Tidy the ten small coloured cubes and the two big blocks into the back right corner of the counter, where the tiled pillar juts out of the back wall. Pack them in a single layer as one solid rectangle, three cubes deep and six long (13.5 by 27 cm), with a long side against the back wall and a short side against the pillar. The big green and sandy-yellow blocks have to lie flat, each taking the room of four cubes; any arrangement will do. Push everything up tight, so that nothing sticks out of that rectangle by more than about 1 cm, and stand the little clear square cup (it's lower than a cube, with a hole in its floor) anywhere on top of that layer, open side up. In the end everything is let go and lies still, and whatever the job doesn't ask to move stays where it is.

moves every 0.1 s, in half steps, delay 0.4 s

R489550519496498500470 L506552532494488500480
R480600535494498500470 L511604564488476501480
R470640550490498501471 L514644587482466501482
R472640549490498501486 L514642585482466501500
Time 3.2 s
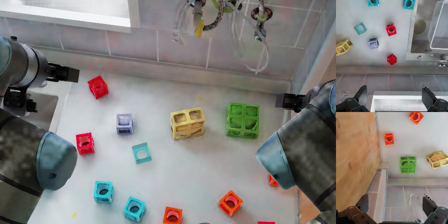C561 R576705364509588547402500519087 L442703386508587549402500517088

R472640549490496503500 L516644585482464501500
R472638547490496503500 L516644585482466501500
R472638547490498503500 L516644585482466499500
R470638550490498501500 L514642585484466497500
R472638549490496501500 L516642583484466495500
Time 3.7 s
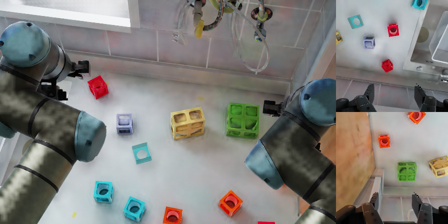C561 R571729372508590542401501517057 L445728401499592540400500497068

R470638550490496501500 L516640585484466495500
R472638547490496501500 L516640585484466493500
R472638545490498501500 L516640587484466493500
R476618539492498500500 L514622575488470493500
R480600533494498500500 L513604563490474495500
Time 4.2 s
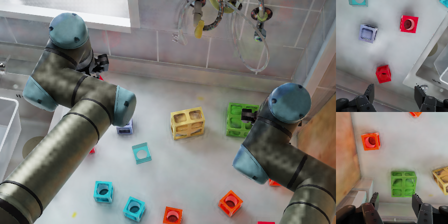C561 R565760384506593535401501514057 L449760420492596526404500471068

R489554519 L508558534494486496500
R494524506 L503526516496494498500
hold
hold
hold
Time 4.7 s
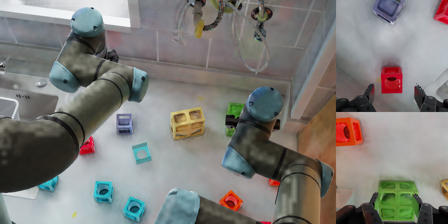C561 R560788393505595529401502512057 L452789438492599513415500448068

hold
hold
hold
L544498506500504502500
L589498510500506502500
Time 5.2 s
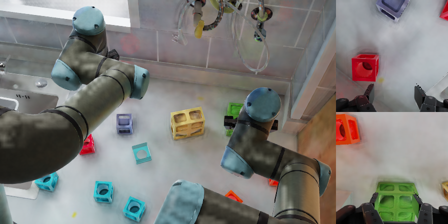C561 R560788393505595529401502512057 L452789438493599512415500448068

L601498511502508500500
L576500506500506500500
L538500504
L518500501
hold
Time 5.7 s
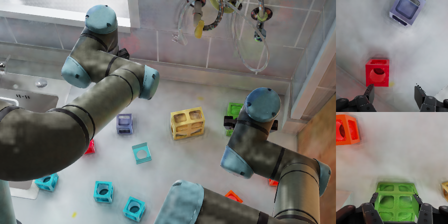C561 R560788393505595529401502512057 L461789439492599513413500450068

hold
R496538496 L498532502
R492576490 L496566504
R494594494 L494578504500498500500
R498582500 L496564502
R501552518498504502500 L498534502500498500460
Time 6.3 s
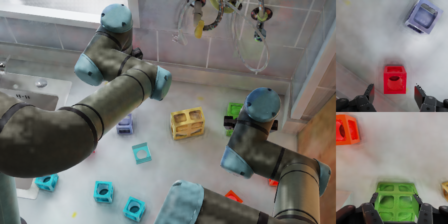C561 R560788393505595529401502512057 L469790440493599513412500452068

R499532526498508502500 L498514500500500500460
R504508548500508502500 L498498500500500500460
R507504558502506502500 L500496500500500500460
R512498572 L512474501500504500460
R512502572 L524452503502508500460
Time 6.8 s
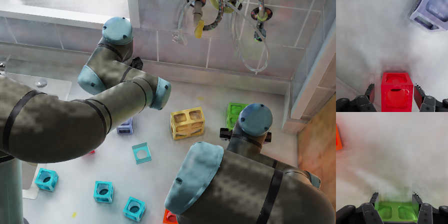C561 R558805394505596529401501514057 L468802441493599513413500451057

R511500568 L556460507502536500460
R511502560 L577486510500560500490
R508500544 L591506513500576500490
R506502532 L587510514500574500490
R503500516 L577510510500566500490
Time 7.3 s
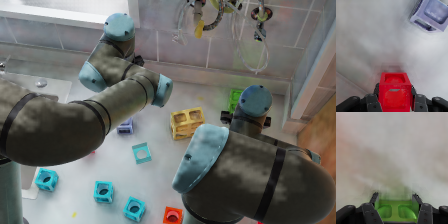C561 R560805407505595529401500517057 L470797441493599513411500455045

R502500508 L569508509500558500490
R499478486 L540504504500534498490
R497458472 L520502503500514498490
R489438446500506500500
R487434435498512500500
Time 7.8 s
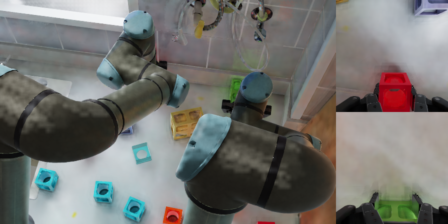C561 R562805415505596529401500517057 L490798444501599515401499511045

R479450399498524500510
R472472375498534500510
R467488355498540500510
R467486357498542500500
R467488355496542502500
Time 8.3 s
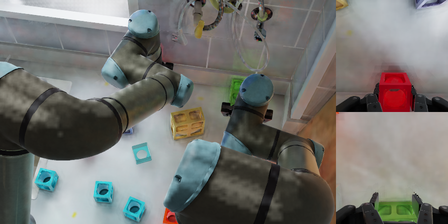C561 R560795405506596528402500522058 L492799444503599514401500517045

R465488356498542502500
R467488357498540502500
R467488357498540502500
R472490379498534502500
R477492399498530500500
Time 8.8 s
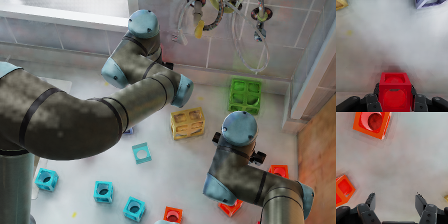C561 R551791369514597522416500554067 L492799444503599514401500517045

R487496447500516500500
R495498478500508500500
hold
hold
hold
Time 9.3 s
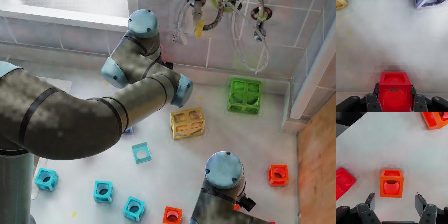C561 R545789343518597517432500574067 L492799444503599514401500517045

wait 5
R502532504 L500508508
R506564506 L503518516
R506580504 L503520520
R506566502 L501514518
R502536500500500500460 L501506510502500500514
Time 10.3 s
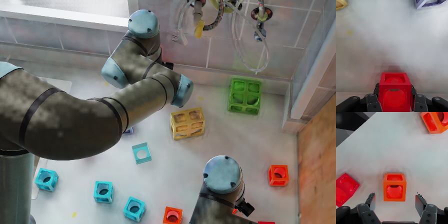C561 R545790344519597517432500574067 L492799444503599514401500517045

R500514498500500500460 L500504506502500500507
R498498498500500500460 L497476488500500500507
R498498498498500502460 L495448474
R499478518498496502460 L477440439498496500515
R502458538500494500460 L462456418496492500516
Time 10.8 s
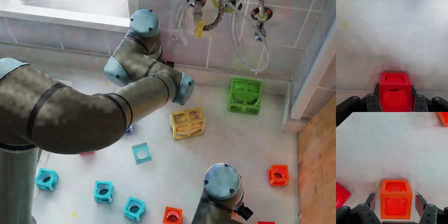C561 R547802345519597517432500574052 L493802448503599515401500517051

R504462584500480500460 L444474391492486502515
R506484614500468500490 L440480383490484503500
R507504642500458500490 L436484373490482501500
R507506644500458500490 L434484375492484500500
R507508646500456500490 L445486395494486500500
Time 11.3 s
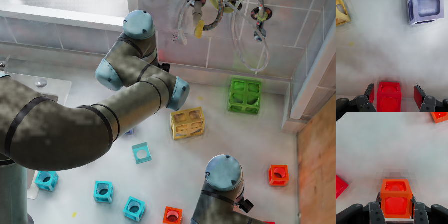C561 R547797350518597517430500572042 L488793436502599513401500514067

R505508646500456500490 L454488414494488500500
R505508646500456500490 L476494455496494500500
R507508648500458500490 L489498481
R506508624498464500490
R503508602498470500490
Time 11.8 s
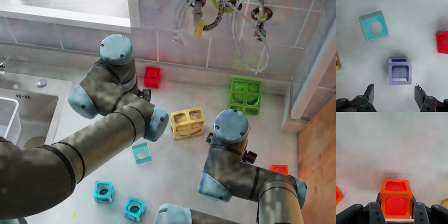C561 R549797385511597522410500543042 L474789409500600506400500500068

R501504554498482500490
R499502522500492502490
hold
hold
hold
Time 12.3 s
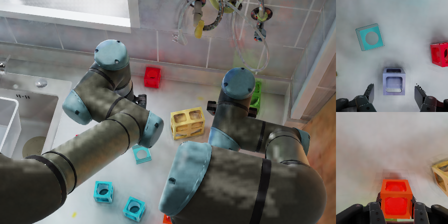C561 R550798411505597524402501517042 L472789406500600505400500499068

hold
R502508508 L500532500
R505518518 L500564502
R505520522 L498580500
R503516520 L498566500
R501508512500500500514 L498536498500500500460
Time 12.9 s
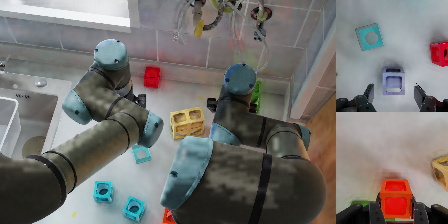C561 R550798411504597524401500517042 L472789406500600505400500500068

R500506506500500500510 L498514498500500500460
R497478482500502500510 L498500498500500500460
R496452464500504500507 L498498498500500500460
R502446426500520500515 L506476510500500500460
R511460405500536500516 L515454521500502500460
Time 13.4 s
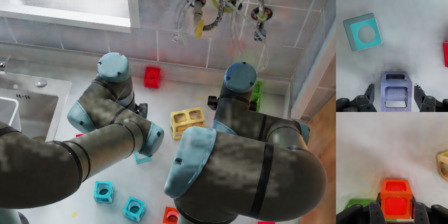C561 R551801415504597524401500517043 L473802407500600505400500500058

R522480375500556500516 L543462564500510500460
R525486363500566500508 L563490593500518500490
R529492352498572500500 L573512604498522500490
R529492352500572500500 L565514593498520500490
R529494352500572500500 L552512571498516500490
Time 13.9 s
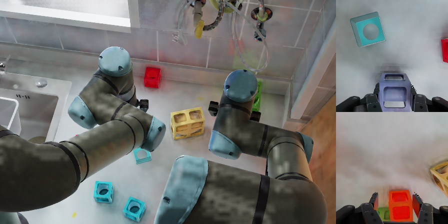C561 R552793401508597524405500532063 L474797410500600506400500501046

R527494352500572500500 L539510556500512500490
R527492352498572500500 L521506527500508500490
R527492352500572500500 L508504510
R529494352500570498500
R527494354500570500500
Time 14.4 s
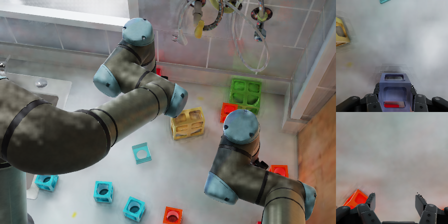C561 R558791368519597516437500578067 L488798430501600505401500515046

R524494375498560500500
R519494397500552500500
R509498443500528500500
R505500476500512500500
hold
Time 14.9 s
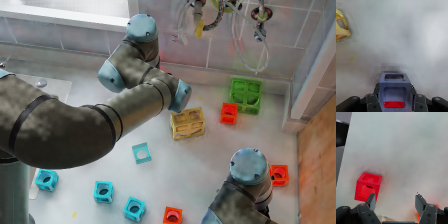C561 R565789332524597502493500600067 L490798433501600505402500518046

hold
hold
hold
R504534500 L503508510
R508566498 L505518518
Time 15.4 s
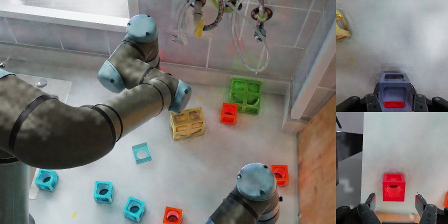C561 R566789325525597499505500600067 L490798433501600505402500518046

R508580496 L505520524
R508564498 L503514520
R504534500500500500460 L501506514500498500514
R502514500500500500460 L500504508500498500507
R498496500500500500460 L499468490500502500507
R498496498500500500460 L501434476500506500500
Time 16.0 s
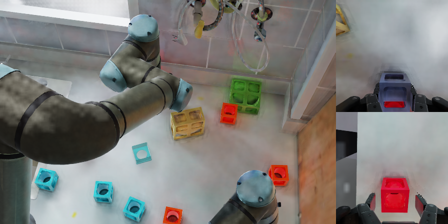C561 R567799324525597499505500600067 L491801435501600505402500518046

R499466522500492500460 L514392459500522500515
R500436548500484500460 L528382455498536500516
R501414594500460500460 L547386446498556500515
R498416616500444500490 L557402443498566500500
R497436644500428500490 L569442430498580502500
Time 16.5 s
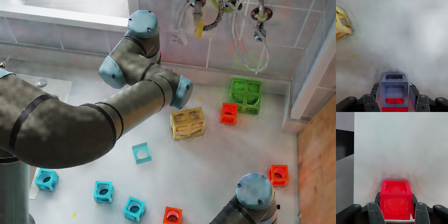C561 R567801324525597499505500600045 L491794433501600505402500520053

R496452654500424500490 L572468426498586502500
R496480664500418502490 L576502420498590504500
R496490668500414502490 L574514420498590504500
R496508666500414500490 L566532429498580504500
R494514664500416500490 L557538439498570502500
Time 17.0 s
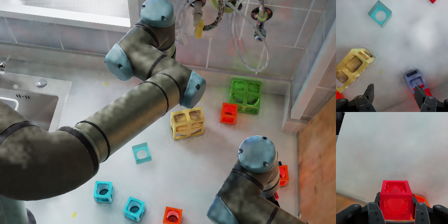C561 R567784352523597509461500592045 L504774418502600502428500569068

R496544652500424500490 L532528466498538502500
R495566646500428500490 L513514485500516500500
R496578618500440500490
R497570600500448500490
R499540554500472500490
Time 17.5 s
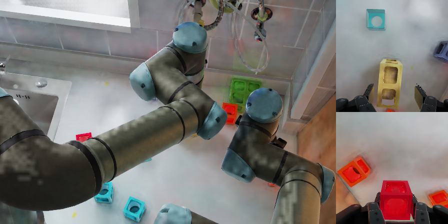C561 R567785386513597520416500554045 L518779404500600500476500597068

R499516524500488500490
hold
hold
hold
hold
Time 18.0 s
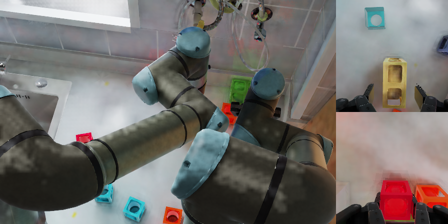C561 R566799408505597524401500517045 L519780403500600500479500598068

R501508510 L500532502
R503518520 L500564502
R503520524 L498580500
R503516518 L498566498
R501508510500500500514 L498536498498502502460
R500506504500500500506 L500516498498502502460
R497478484502502500506 L500500500500500500460
R496452468 L500498500500500500460
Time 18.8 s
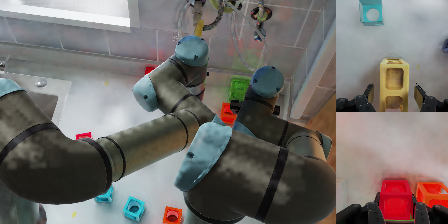C561 R567801411504597524401500517045 L519789403501600501479500598068

R499446446508524498513 L484468509504502500460
R505460438512542497516 L471436517506504502460
R514480425518566493516 L442410539518510503460
R520486421520574491505 L423406552528514505490
R522492415521582485500 L395432567540520506490
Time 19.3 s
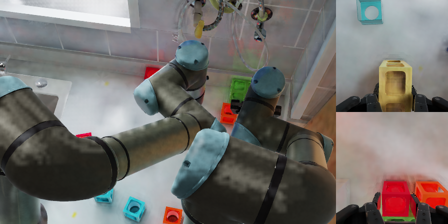C561 R566795407505597525402500520051 L518791403500600500480500598046

R520490415521580483500 L384460576544524506490
R518490415517580481500 L372488583548526504490
R520492415515580479500 L370494585550526501490
R520492415511582477500 L370498583552526499490
R520492413509580476500 L370498583552528497490
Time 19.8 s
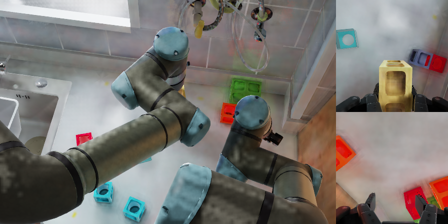C561 R570791391527591530425500567067 L502774414498598520490480597046

R516492419505574478500 L391530568542522498490
R516490427503568478500 L415564554532518496490
R510494457501542486500 L453592528518510499490
R505496482500518494500 L473594515510506499490
L494562500
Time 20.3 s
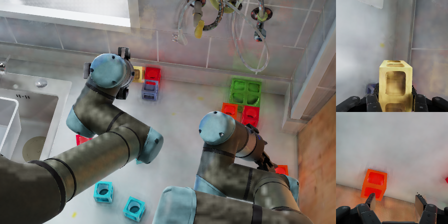C561 R575789369559580508486500599067 L470773435508580560510439579046

L496528500
hold
hold
hold
R516534501 L502516502
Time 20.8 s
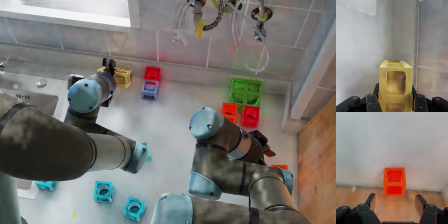C561 R576788364564577497504500600067 L464789439511574566513433573046

R532566498 L502528506
R538580496 L502526506500500500540
R532566494 L502510504500500500540
R516536497500500500460 L500502500500500500540
R506516496500500500460 L500502500500500500533
R498498498500500500460 L500500502500500500519
R498496498500500500460 L500502500500500500506
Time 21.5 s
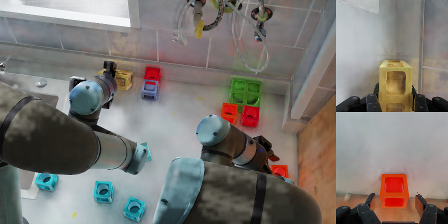C561 R582799364564576497504500600067 L464792440511574566513433573055

R489466515500492500460 L500510492
R480436533500486500460 L497518484
R459412570500466500460 L497524478
R447414591500452500490 L497522478
R430434614500434500490 L497518478
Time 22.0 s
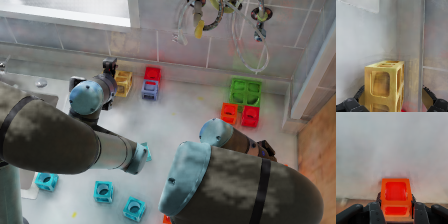C561 R582800364564576498504500600042 L464793440511574566513433573088

R424454624500430500490 L497514478
R419482634500424500490 L497508474
R417494636500422500490 L497504472
R415502638500420500490 L500500498
R413500639500420500490 L505498528
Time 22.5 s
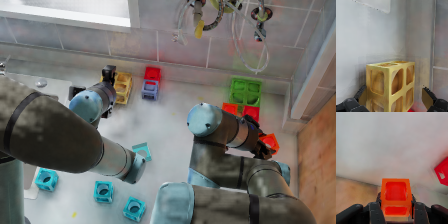C561 R572784382562576519470500596042 L463797435511574566513433573088

R413502639500420500490 L508498548
R413502637500420500490 L508500546
R428528616500430500490 L506500542
R439552597500442500490 L506500538
R465584556500466500490 L504500530
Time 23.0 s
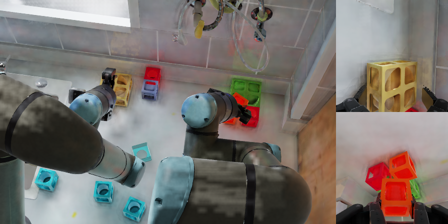C561 R552782414538576552420500560042 L463797435511574566513433573088

R480590533500482500490 L505500524
R496564506 L503502512
R498528502 L500502506
L495482476
L491464450
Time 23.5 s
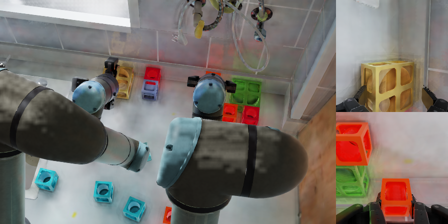C561 R538794437511576564402500518042 L465797444511574566513433573088

L486434429498496500500
L482422427496492500500
L457442408484466499480
L436474387472444497480
L419500372464424494482
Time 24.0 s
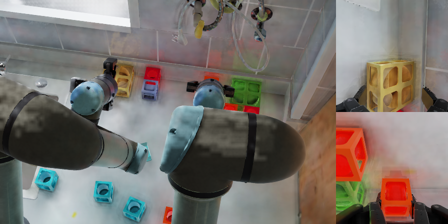C561 R538798437511576564401500517042 L464793439511574566513433573088

L417504368462422492500
L415510366463418486500
L415510366465420482500
L415510366469418474500
L415510364471418471500
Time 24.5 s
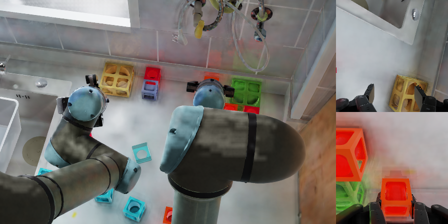C561 R538798437511576564401500517042 L452785415491585551483448584068

L417510364476418467500
L417510366478420465500
L428508383486430467500
L441506403491442472500
L467504446495468484500
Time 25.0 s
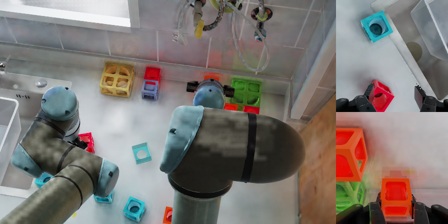C561 R538798437511576564401500517042 L432787385485597517426478563068

L487502477498486494500
hold
hold
hold
hold
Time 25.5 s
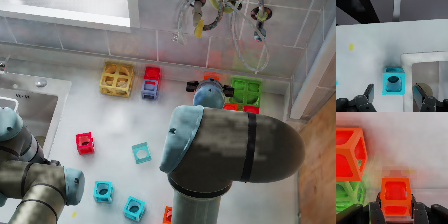C561 R538798437511576564401500517042 L419789363502600505403500525068

R500510508 L500534500
R501518516 L500566502
R501522520 L500578502
R501516516 L500562502
R500510508500500498514 L500532502500502500460
R500508504500500498510 L500512500500502500460
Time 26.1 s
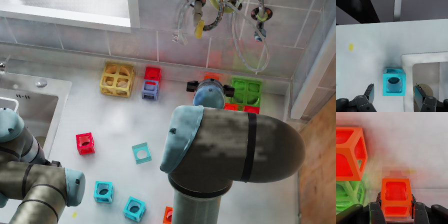C561 R538798438511576564401500517042 L419792363501600505403500525068

R495482474498500500510 L500496502500500500460
R489458448498500500507 L500494502500498500460
R472450413496502500515 L511466519500498500460
R459462402496504500516 L520438535500500500460
R436480381492508502516 L540416570502498500460
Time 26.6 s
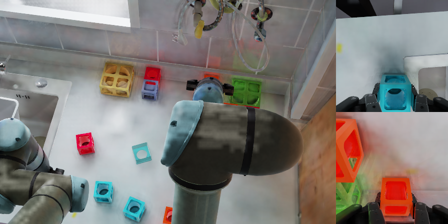C561 R538800440511576564401500517053 L419802363501600505403500526045

R423488370488510503509 L550416588
R413496358486510503500 L564432611500496500490
R413494358486510503500 L568448617500496500490
R413496358488510503500 L574476626500494500490
R413494358488510503500 L577490630
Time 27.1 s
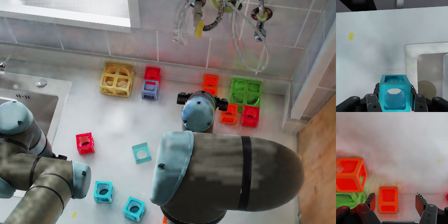C561 R530792420512579560402500520068 L424791371501600505403500525045

R415496356488510503500 L577508632500494500490
R415496358486510505500 L575514630
R415496358486510505500 L570542621500494500490
R413496358488510505500 L566566613
R415496358488510503500 L553576589
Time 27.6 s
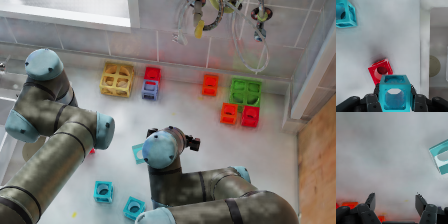C561 R507790384515585550404500529068 L441783401501600504402500521045

R415496358488510505500 L544568574502498500490
R426496378488508505500 L524538541
R437496399492508504500 L511516517
R467498446496504500500 L502498502
R487498477
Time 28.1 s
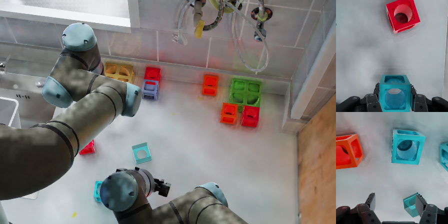C561 R488789352516590540407500536068 L455796425501600504402500518045

L502498502
hold
hold
hold
R502534508500502500500
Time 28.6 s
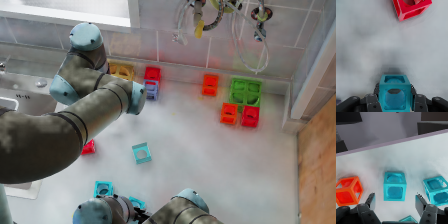C561 R480789339515592536408500539068 L456799427501600505402500518045

R507566516
R511580517
R509566514
R504536506498502500460
R502514500498502500460
R502498498500502500460 L500508508
R500496500500500500460 L503518516
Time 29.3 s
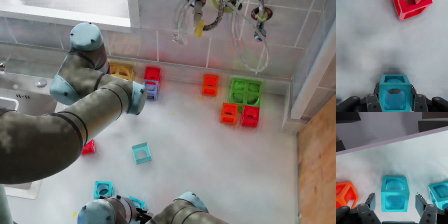C561 R481799342516592536408500540068 L456799427501600505402500518045

R513478519500498500460 L503520518
R526458539500498500460 L501516516
R552462579500494500460 L498510508498500500514
R567482601500492500490 L498508504498500500507
R582500624500488500490 L495474484498498500507
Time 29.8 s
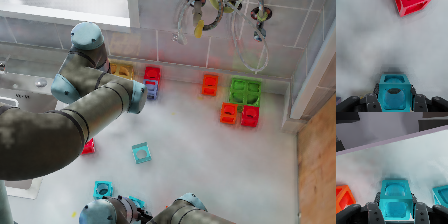C561 R481801342516592536409500541045 L457800429501600505402500518045

R582504626500490500490 L492442468
R585506632500488500490 L476438421500484500515
R587506630500490500490 L462462384500472500516
R587506632500488500490 L450480350500460500514
R587506630500490500490 L450480348500460500500
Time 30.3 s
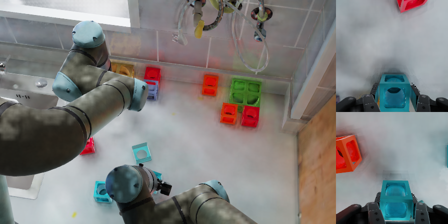C561 R495796363514592537406500535045 L457799429501600505401500517053

R587506630500488500490 L455486364500464500500
R587506630500488502490 L462488386498470500500
R587506630500488500490 L479496437498484500500
R585506630500488500490 L491500472498494500500
R574506610498490500490 L498504496
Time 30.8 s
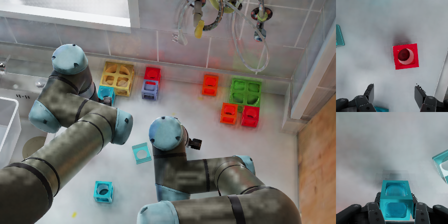C561 R514797393511592538404500527045 L448790402500600505400500493068

R563506593498492502490 L498502496
R534504548 L498502496
R515504519
hold
hold
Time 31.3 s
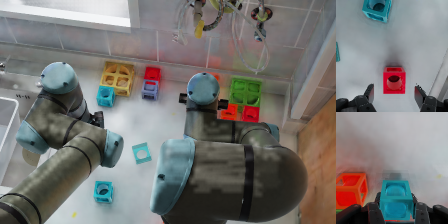C561 R533798421507592538402500518045 L444789391500600505401500483068

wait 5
R500510508 L500534502
R503518518 L500566502
R503520522 L500578502
R503514520 L500562502
R501506510502500498514 L500532502500498500460
R500502506502500498506 L500512502500498500460
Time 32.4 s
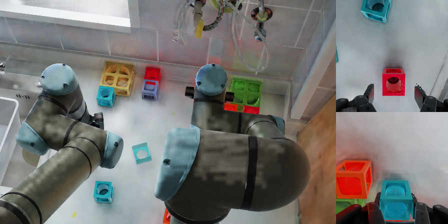C561 R536799426506592538401500517045 L444792390499600505401500483068

R495474478500500500506 L500496502502500500460
R492446454 L502496502502500500460
R480424417498500500513 L511466513502502500460
R473426399496502500516 L521440525500504500460
R460436374494502500516 L549426562500516500460
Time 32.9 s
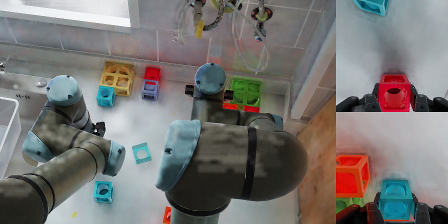C561 R536801428507592538401500517054 L444802391499600504402500483045

R455442362494502502500 L570438585500524500490
R450462350494502500500 L592464608502532500490
R450476348494502500500 L596484611502534500490
R450492346492502500500 L598504613500536500490
R450496344492502502500 L596508611500534500490
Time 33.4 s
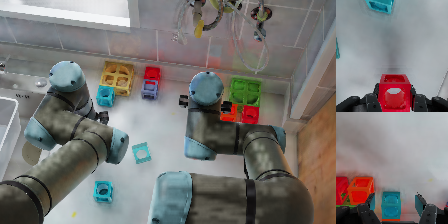C561 R530787407506593536402500518067 L449792397499600504401500488045

R450502342492502502500 L564540573500522500490
R450504342494502500500 L532566536500512500490
R450516344494502500500 L506554508
R450526348492502500500 L504522504
R457532370492502502500
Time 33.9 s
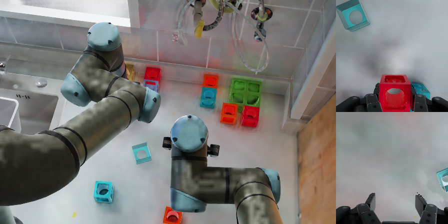C561 R517783368506595530402500520067 L471791423501600505401500516045

R464528390
R481518439
R493508474
hold
hold
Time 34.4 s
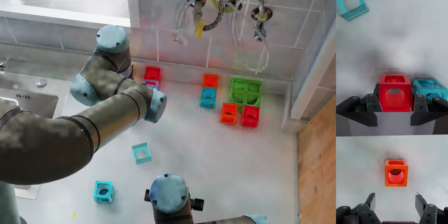C561 R508787339505597525402500521067 L472798424501600504402500518045

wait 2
R500532504 L502510508
R503564510 L503520514
R503578510 L503522518
R502564508 L501516516
R500534504498500500460 L501508510500498500514
R500512500498502500460 L498506504500498500507
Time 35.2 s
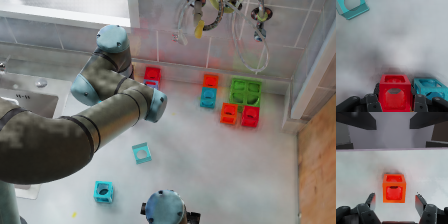C561 R506792334505597525402500521067 L473799425501600505402500518045

R500494502500500500460 L495474480500498500507
R500494502500500500460 L490446460
R507476524500500500460 L481442411500498500515
R514456543500500500460 L476464379500496500516
R528460587502500500460 L470484345500494500514
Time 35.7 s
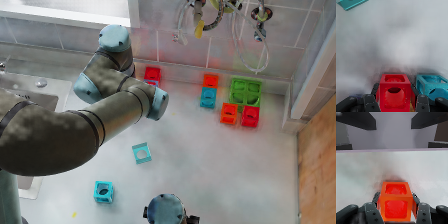C561 R506802335505597524402500521047 L473801427501600505401500517053

R538480612 L470488339500494500500
R547500638500498500490 L468490333500494500500
R549502644 L470490333500494500500
R552506648 L468490333500492500500
R550504648500498500490 L470492333500492500500
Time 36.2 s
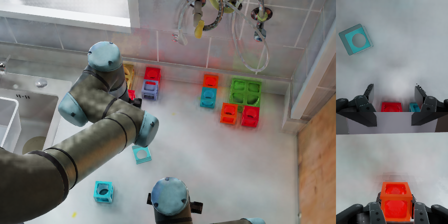C561 R511796348505597524402500521042 L468792399501600505401500514068

R550504648 L471494357500494502500
R549504646500496500490 L476494379
R551506646 L485498433
R549506644 L494500470
R542506624 L498504498
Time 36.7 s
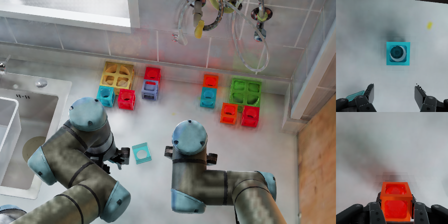C561 R521797377505597524402500520042 L462789365501600505400500509068

R535504602500498500490
R519502557
R509500524
hold
hold
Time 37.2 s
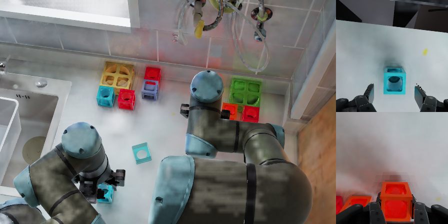C561 R532798409505597524402500518042 L460789354500600505400500508068

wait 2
R500508508 L500532502
R501518516 L500566502
R503520520 L498578502
R503514518 L498564502
R501508512500500500514 L500532502500500498460
R500504506500500500510 L500512500500500500460
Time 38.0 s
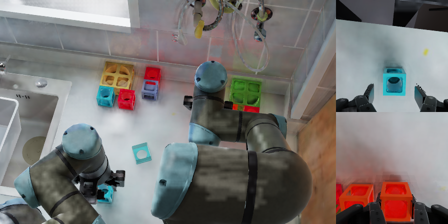C561 R534799414505597524402500517042 L459792354500600505400500508068

R497474486500500500510 L502496498500500500460
R496446470502500500507 L500496498500500500460
R513428439512500499515 L509466518500500500460
R532430422522500497516 L516438537500500500460
R555430401532500494516 L534416572500502500460
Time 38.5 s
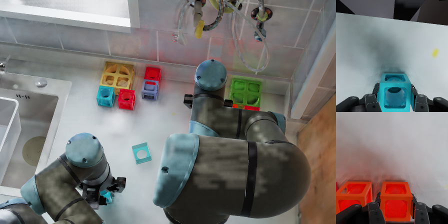C561 R534801416505597524402500517048 L459802354500600505400500508047

R563428395538500492509 L539418592
R568430388540500492500 L550432616500504500490
R567430391542500492500 L552448624500506500490
R561438401536500494500 L559476633500506500490
R554444411532500494500 L561488637500506498490
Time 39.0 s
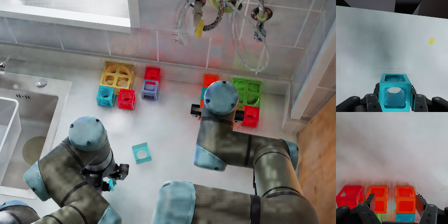C561 R542785398507591540402500517068 L464789365500600505400500509045

R532466450518500497500 L561508637500506498490
R513486479508500498500 L559514635500506500490
L554544625500506500490
L550566618
L541576594
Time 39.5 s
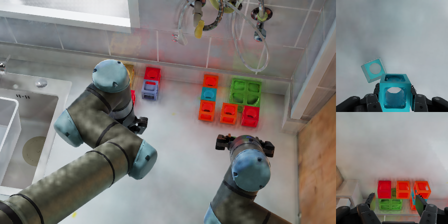C561 R555771376512577563402500518068 L476783394501600505401500513045

L536566578500502500490
L520538543
L509516520
hold
hold
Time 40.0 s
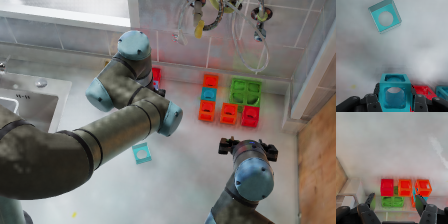C561 R555771376511577563402500517068 L486795417501600505401500516045

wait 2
L503506510
L505516518
L505520522
L503516516
L501508510500500500514
L500506504500502500507
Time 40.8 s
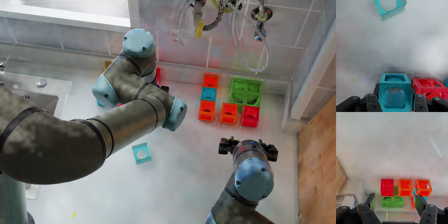C561 R555771376511577563402500517068 L488799423501600505401500517045

L499474486500500500507
L496442470
L492442416502478500518
L488466378504462500519
L488488344504446500517
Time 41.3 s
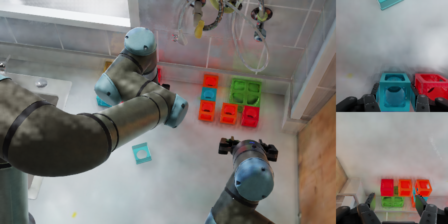C561 R555771377511577563402500517068 L489801425501600505402500517053

L488488342506446500500
L489492358504450502500
L490494380504458502500
L495498434502478502500
L496500470502492500500
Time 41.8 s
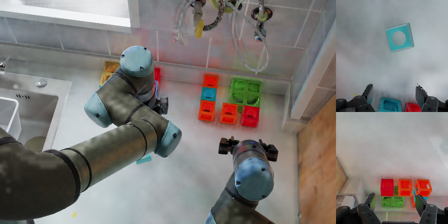C561 R555771377511577563402500517068 L487792402500600507400500493071

hold
hold
hold
hold
L498534500500504500500
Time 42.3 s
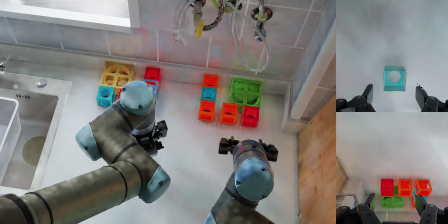C561 R555771377511577563402500517068 L485791384497599510404500471071

L498566502500508500500
L496580502498508500500
L498566502498506502500
L498534500500504500460
L500514500500502500460
L500498500500500500460
L500496500500500500460
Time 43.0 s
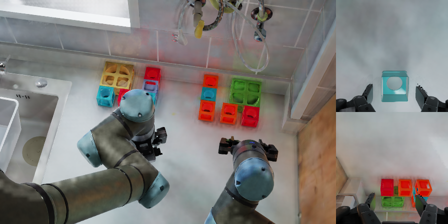C561 R555771377511577563402500517068 L485801384498600510403500475071

L493466516500502500460
L490434535500504500460
L479406567500510500460
L472402584500516500490
L461420608500522500490
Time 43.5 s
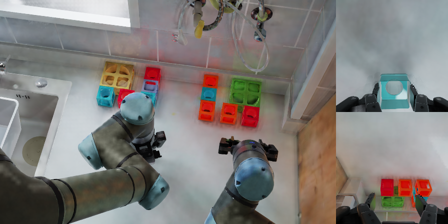C561 R555771377511577563402500517068 L485803384498600510403500476048

L458440620500526500490
L453474635500528500490
L451488641500530500490
L449514643500530500490
L451524641500530500490
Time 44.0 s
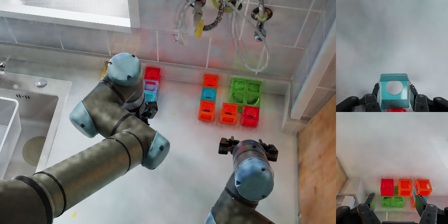C561 R555771377511577563402500517068 L479785401499600510401500487048

L460536618500526500490
L467536598500520500490
L483524551500512500490
L493510522
hold
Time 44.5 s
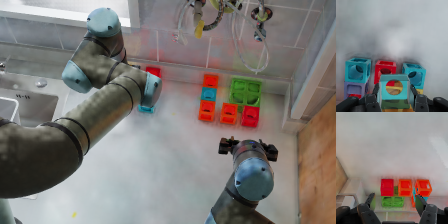C561 R555771377512577563402500517068 L467786436501599510401500512048

hold
L502510502
L502518506
L502524506
L502520502
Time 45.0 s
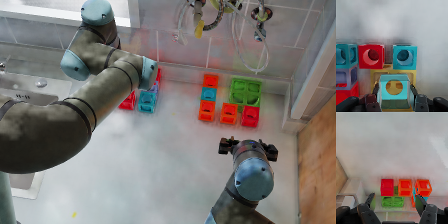C561 R555771377512577563402500517068 L464789442502599510402500517048

L500512500500500500514
L500508500500500500514
L496478496502508500514
L492450494502516500507
L482436493508540498490
L474444497514558495490
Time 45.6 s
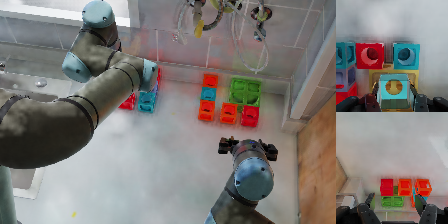C561 R555771377512577563402500517068 L465792443502599510402500517054

L466462496518576491491
L466472496517580489500
L464488496515584487500
L466494496513582487500
L464502496511582485500
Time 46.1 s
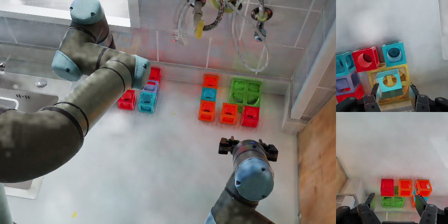C561 R555771377512577563402500517068 L461782442509598516413500549052

L466504496509582484500
L464526496507582480500
L466546494503582480500
L468566494501574482500
L472566495499566484500
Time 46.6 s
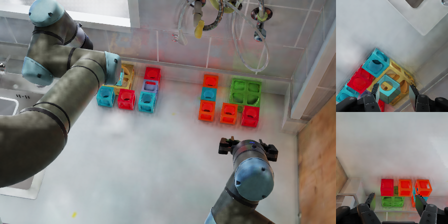C561 R555771377512577563402500517068 L453780441528595514456500590052

L482544499499538490500
L492518500500516496500
hold
hold
hold
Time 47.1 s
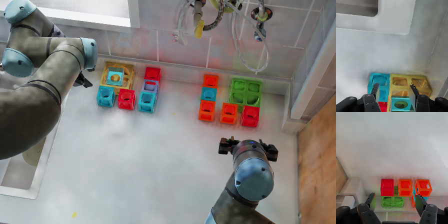C561 R555771377512577563402500517068 L446791440545589494513500599052

hold
L506532498
L510566497
L520576495498500498500
L526558495498500496500
L538530494498500494500
L546516492500500494500
L560504489500500494500
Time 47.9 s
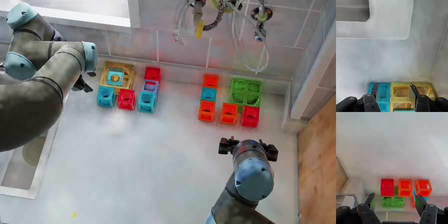C561 R555771377512577563402500517068 L447799440545589493516500599052

L571504486
L579500486498500496500
L583500486
L583498486500500496500
L583498486
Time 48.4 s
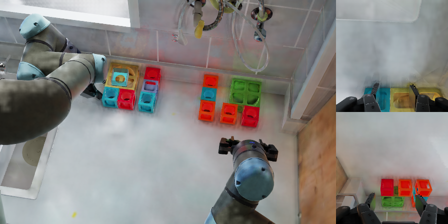C561 R555771377512577563402500517068 L457804438549587492516500599052

L583498484500500496500
L583500484
L583500484498500496500
L583500486
L583502486500500496500
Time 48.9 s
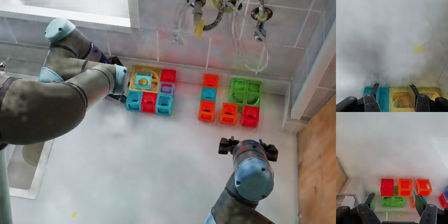C561 R555771377512577563402500517068 L475804435551586492516500599052

L583504484
L581504484498500496500
L583502484
L583502486498502496500
L585500486
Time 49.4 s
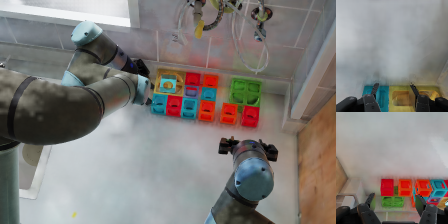C561 R555771377512577563402500517068 L494804432553585492516500599052

L579502488500500496500
L575502488
L560502491
L548500492
L524502497
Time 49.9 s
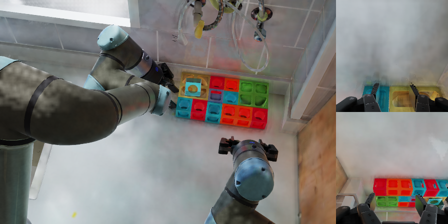C561 R555771377512577563402500517068 L515804428555583491516500599052

L512502499
hold
hold
hold
L502500500
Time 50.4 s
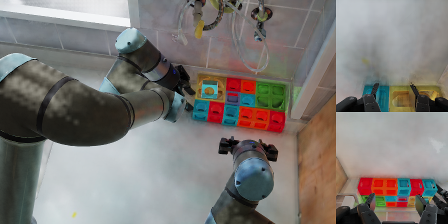C561 R555771377512577563402500517068 L524804426556583491516500599052

L504500500
L506500500
L504500500
L504500500
L504500498
L506500498
hold
L502502500
L504502500
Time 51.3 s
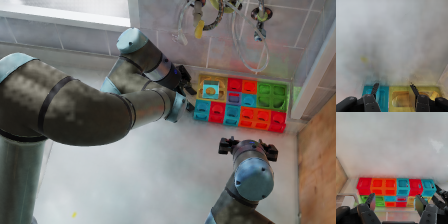C561 R555771377512577563402500517068 L525804426555583491516500599052

L506500500
L504500498
L500500500
hold
L498500500
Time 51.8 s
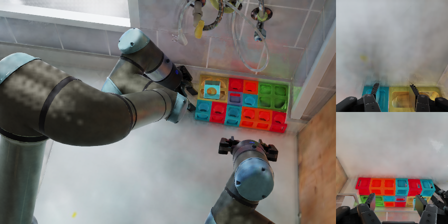C561 R555771377512577563402500517068 L525804426555583491516500599052

hold
L478492503
L460484506
L434452503
L426428496
L448442495
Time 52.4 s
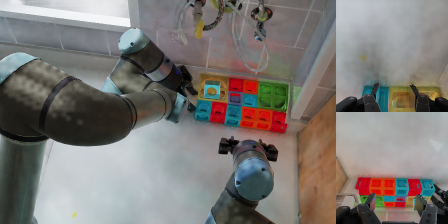C561 R555771377512577563402500517068 L525804426555583491516500599052

L478476497
hold
hold
hold
hold
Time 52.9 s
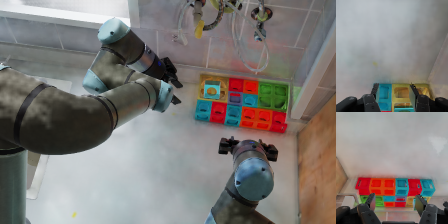C561 R555771377512577563402500517068 L513794426556583491516500599052

hold
hold
hold
hold
hold
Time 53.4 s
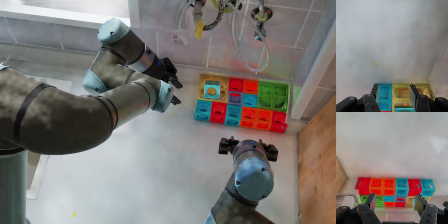C561 R555771377512577563402500517068 L513794426556583491516500599052

hold
hold
hold
hold
hold
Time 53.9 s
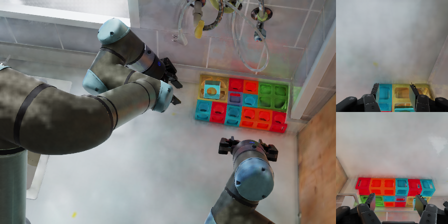C561 R555771377512577563402500517068 L513794426556583491516500599052

done
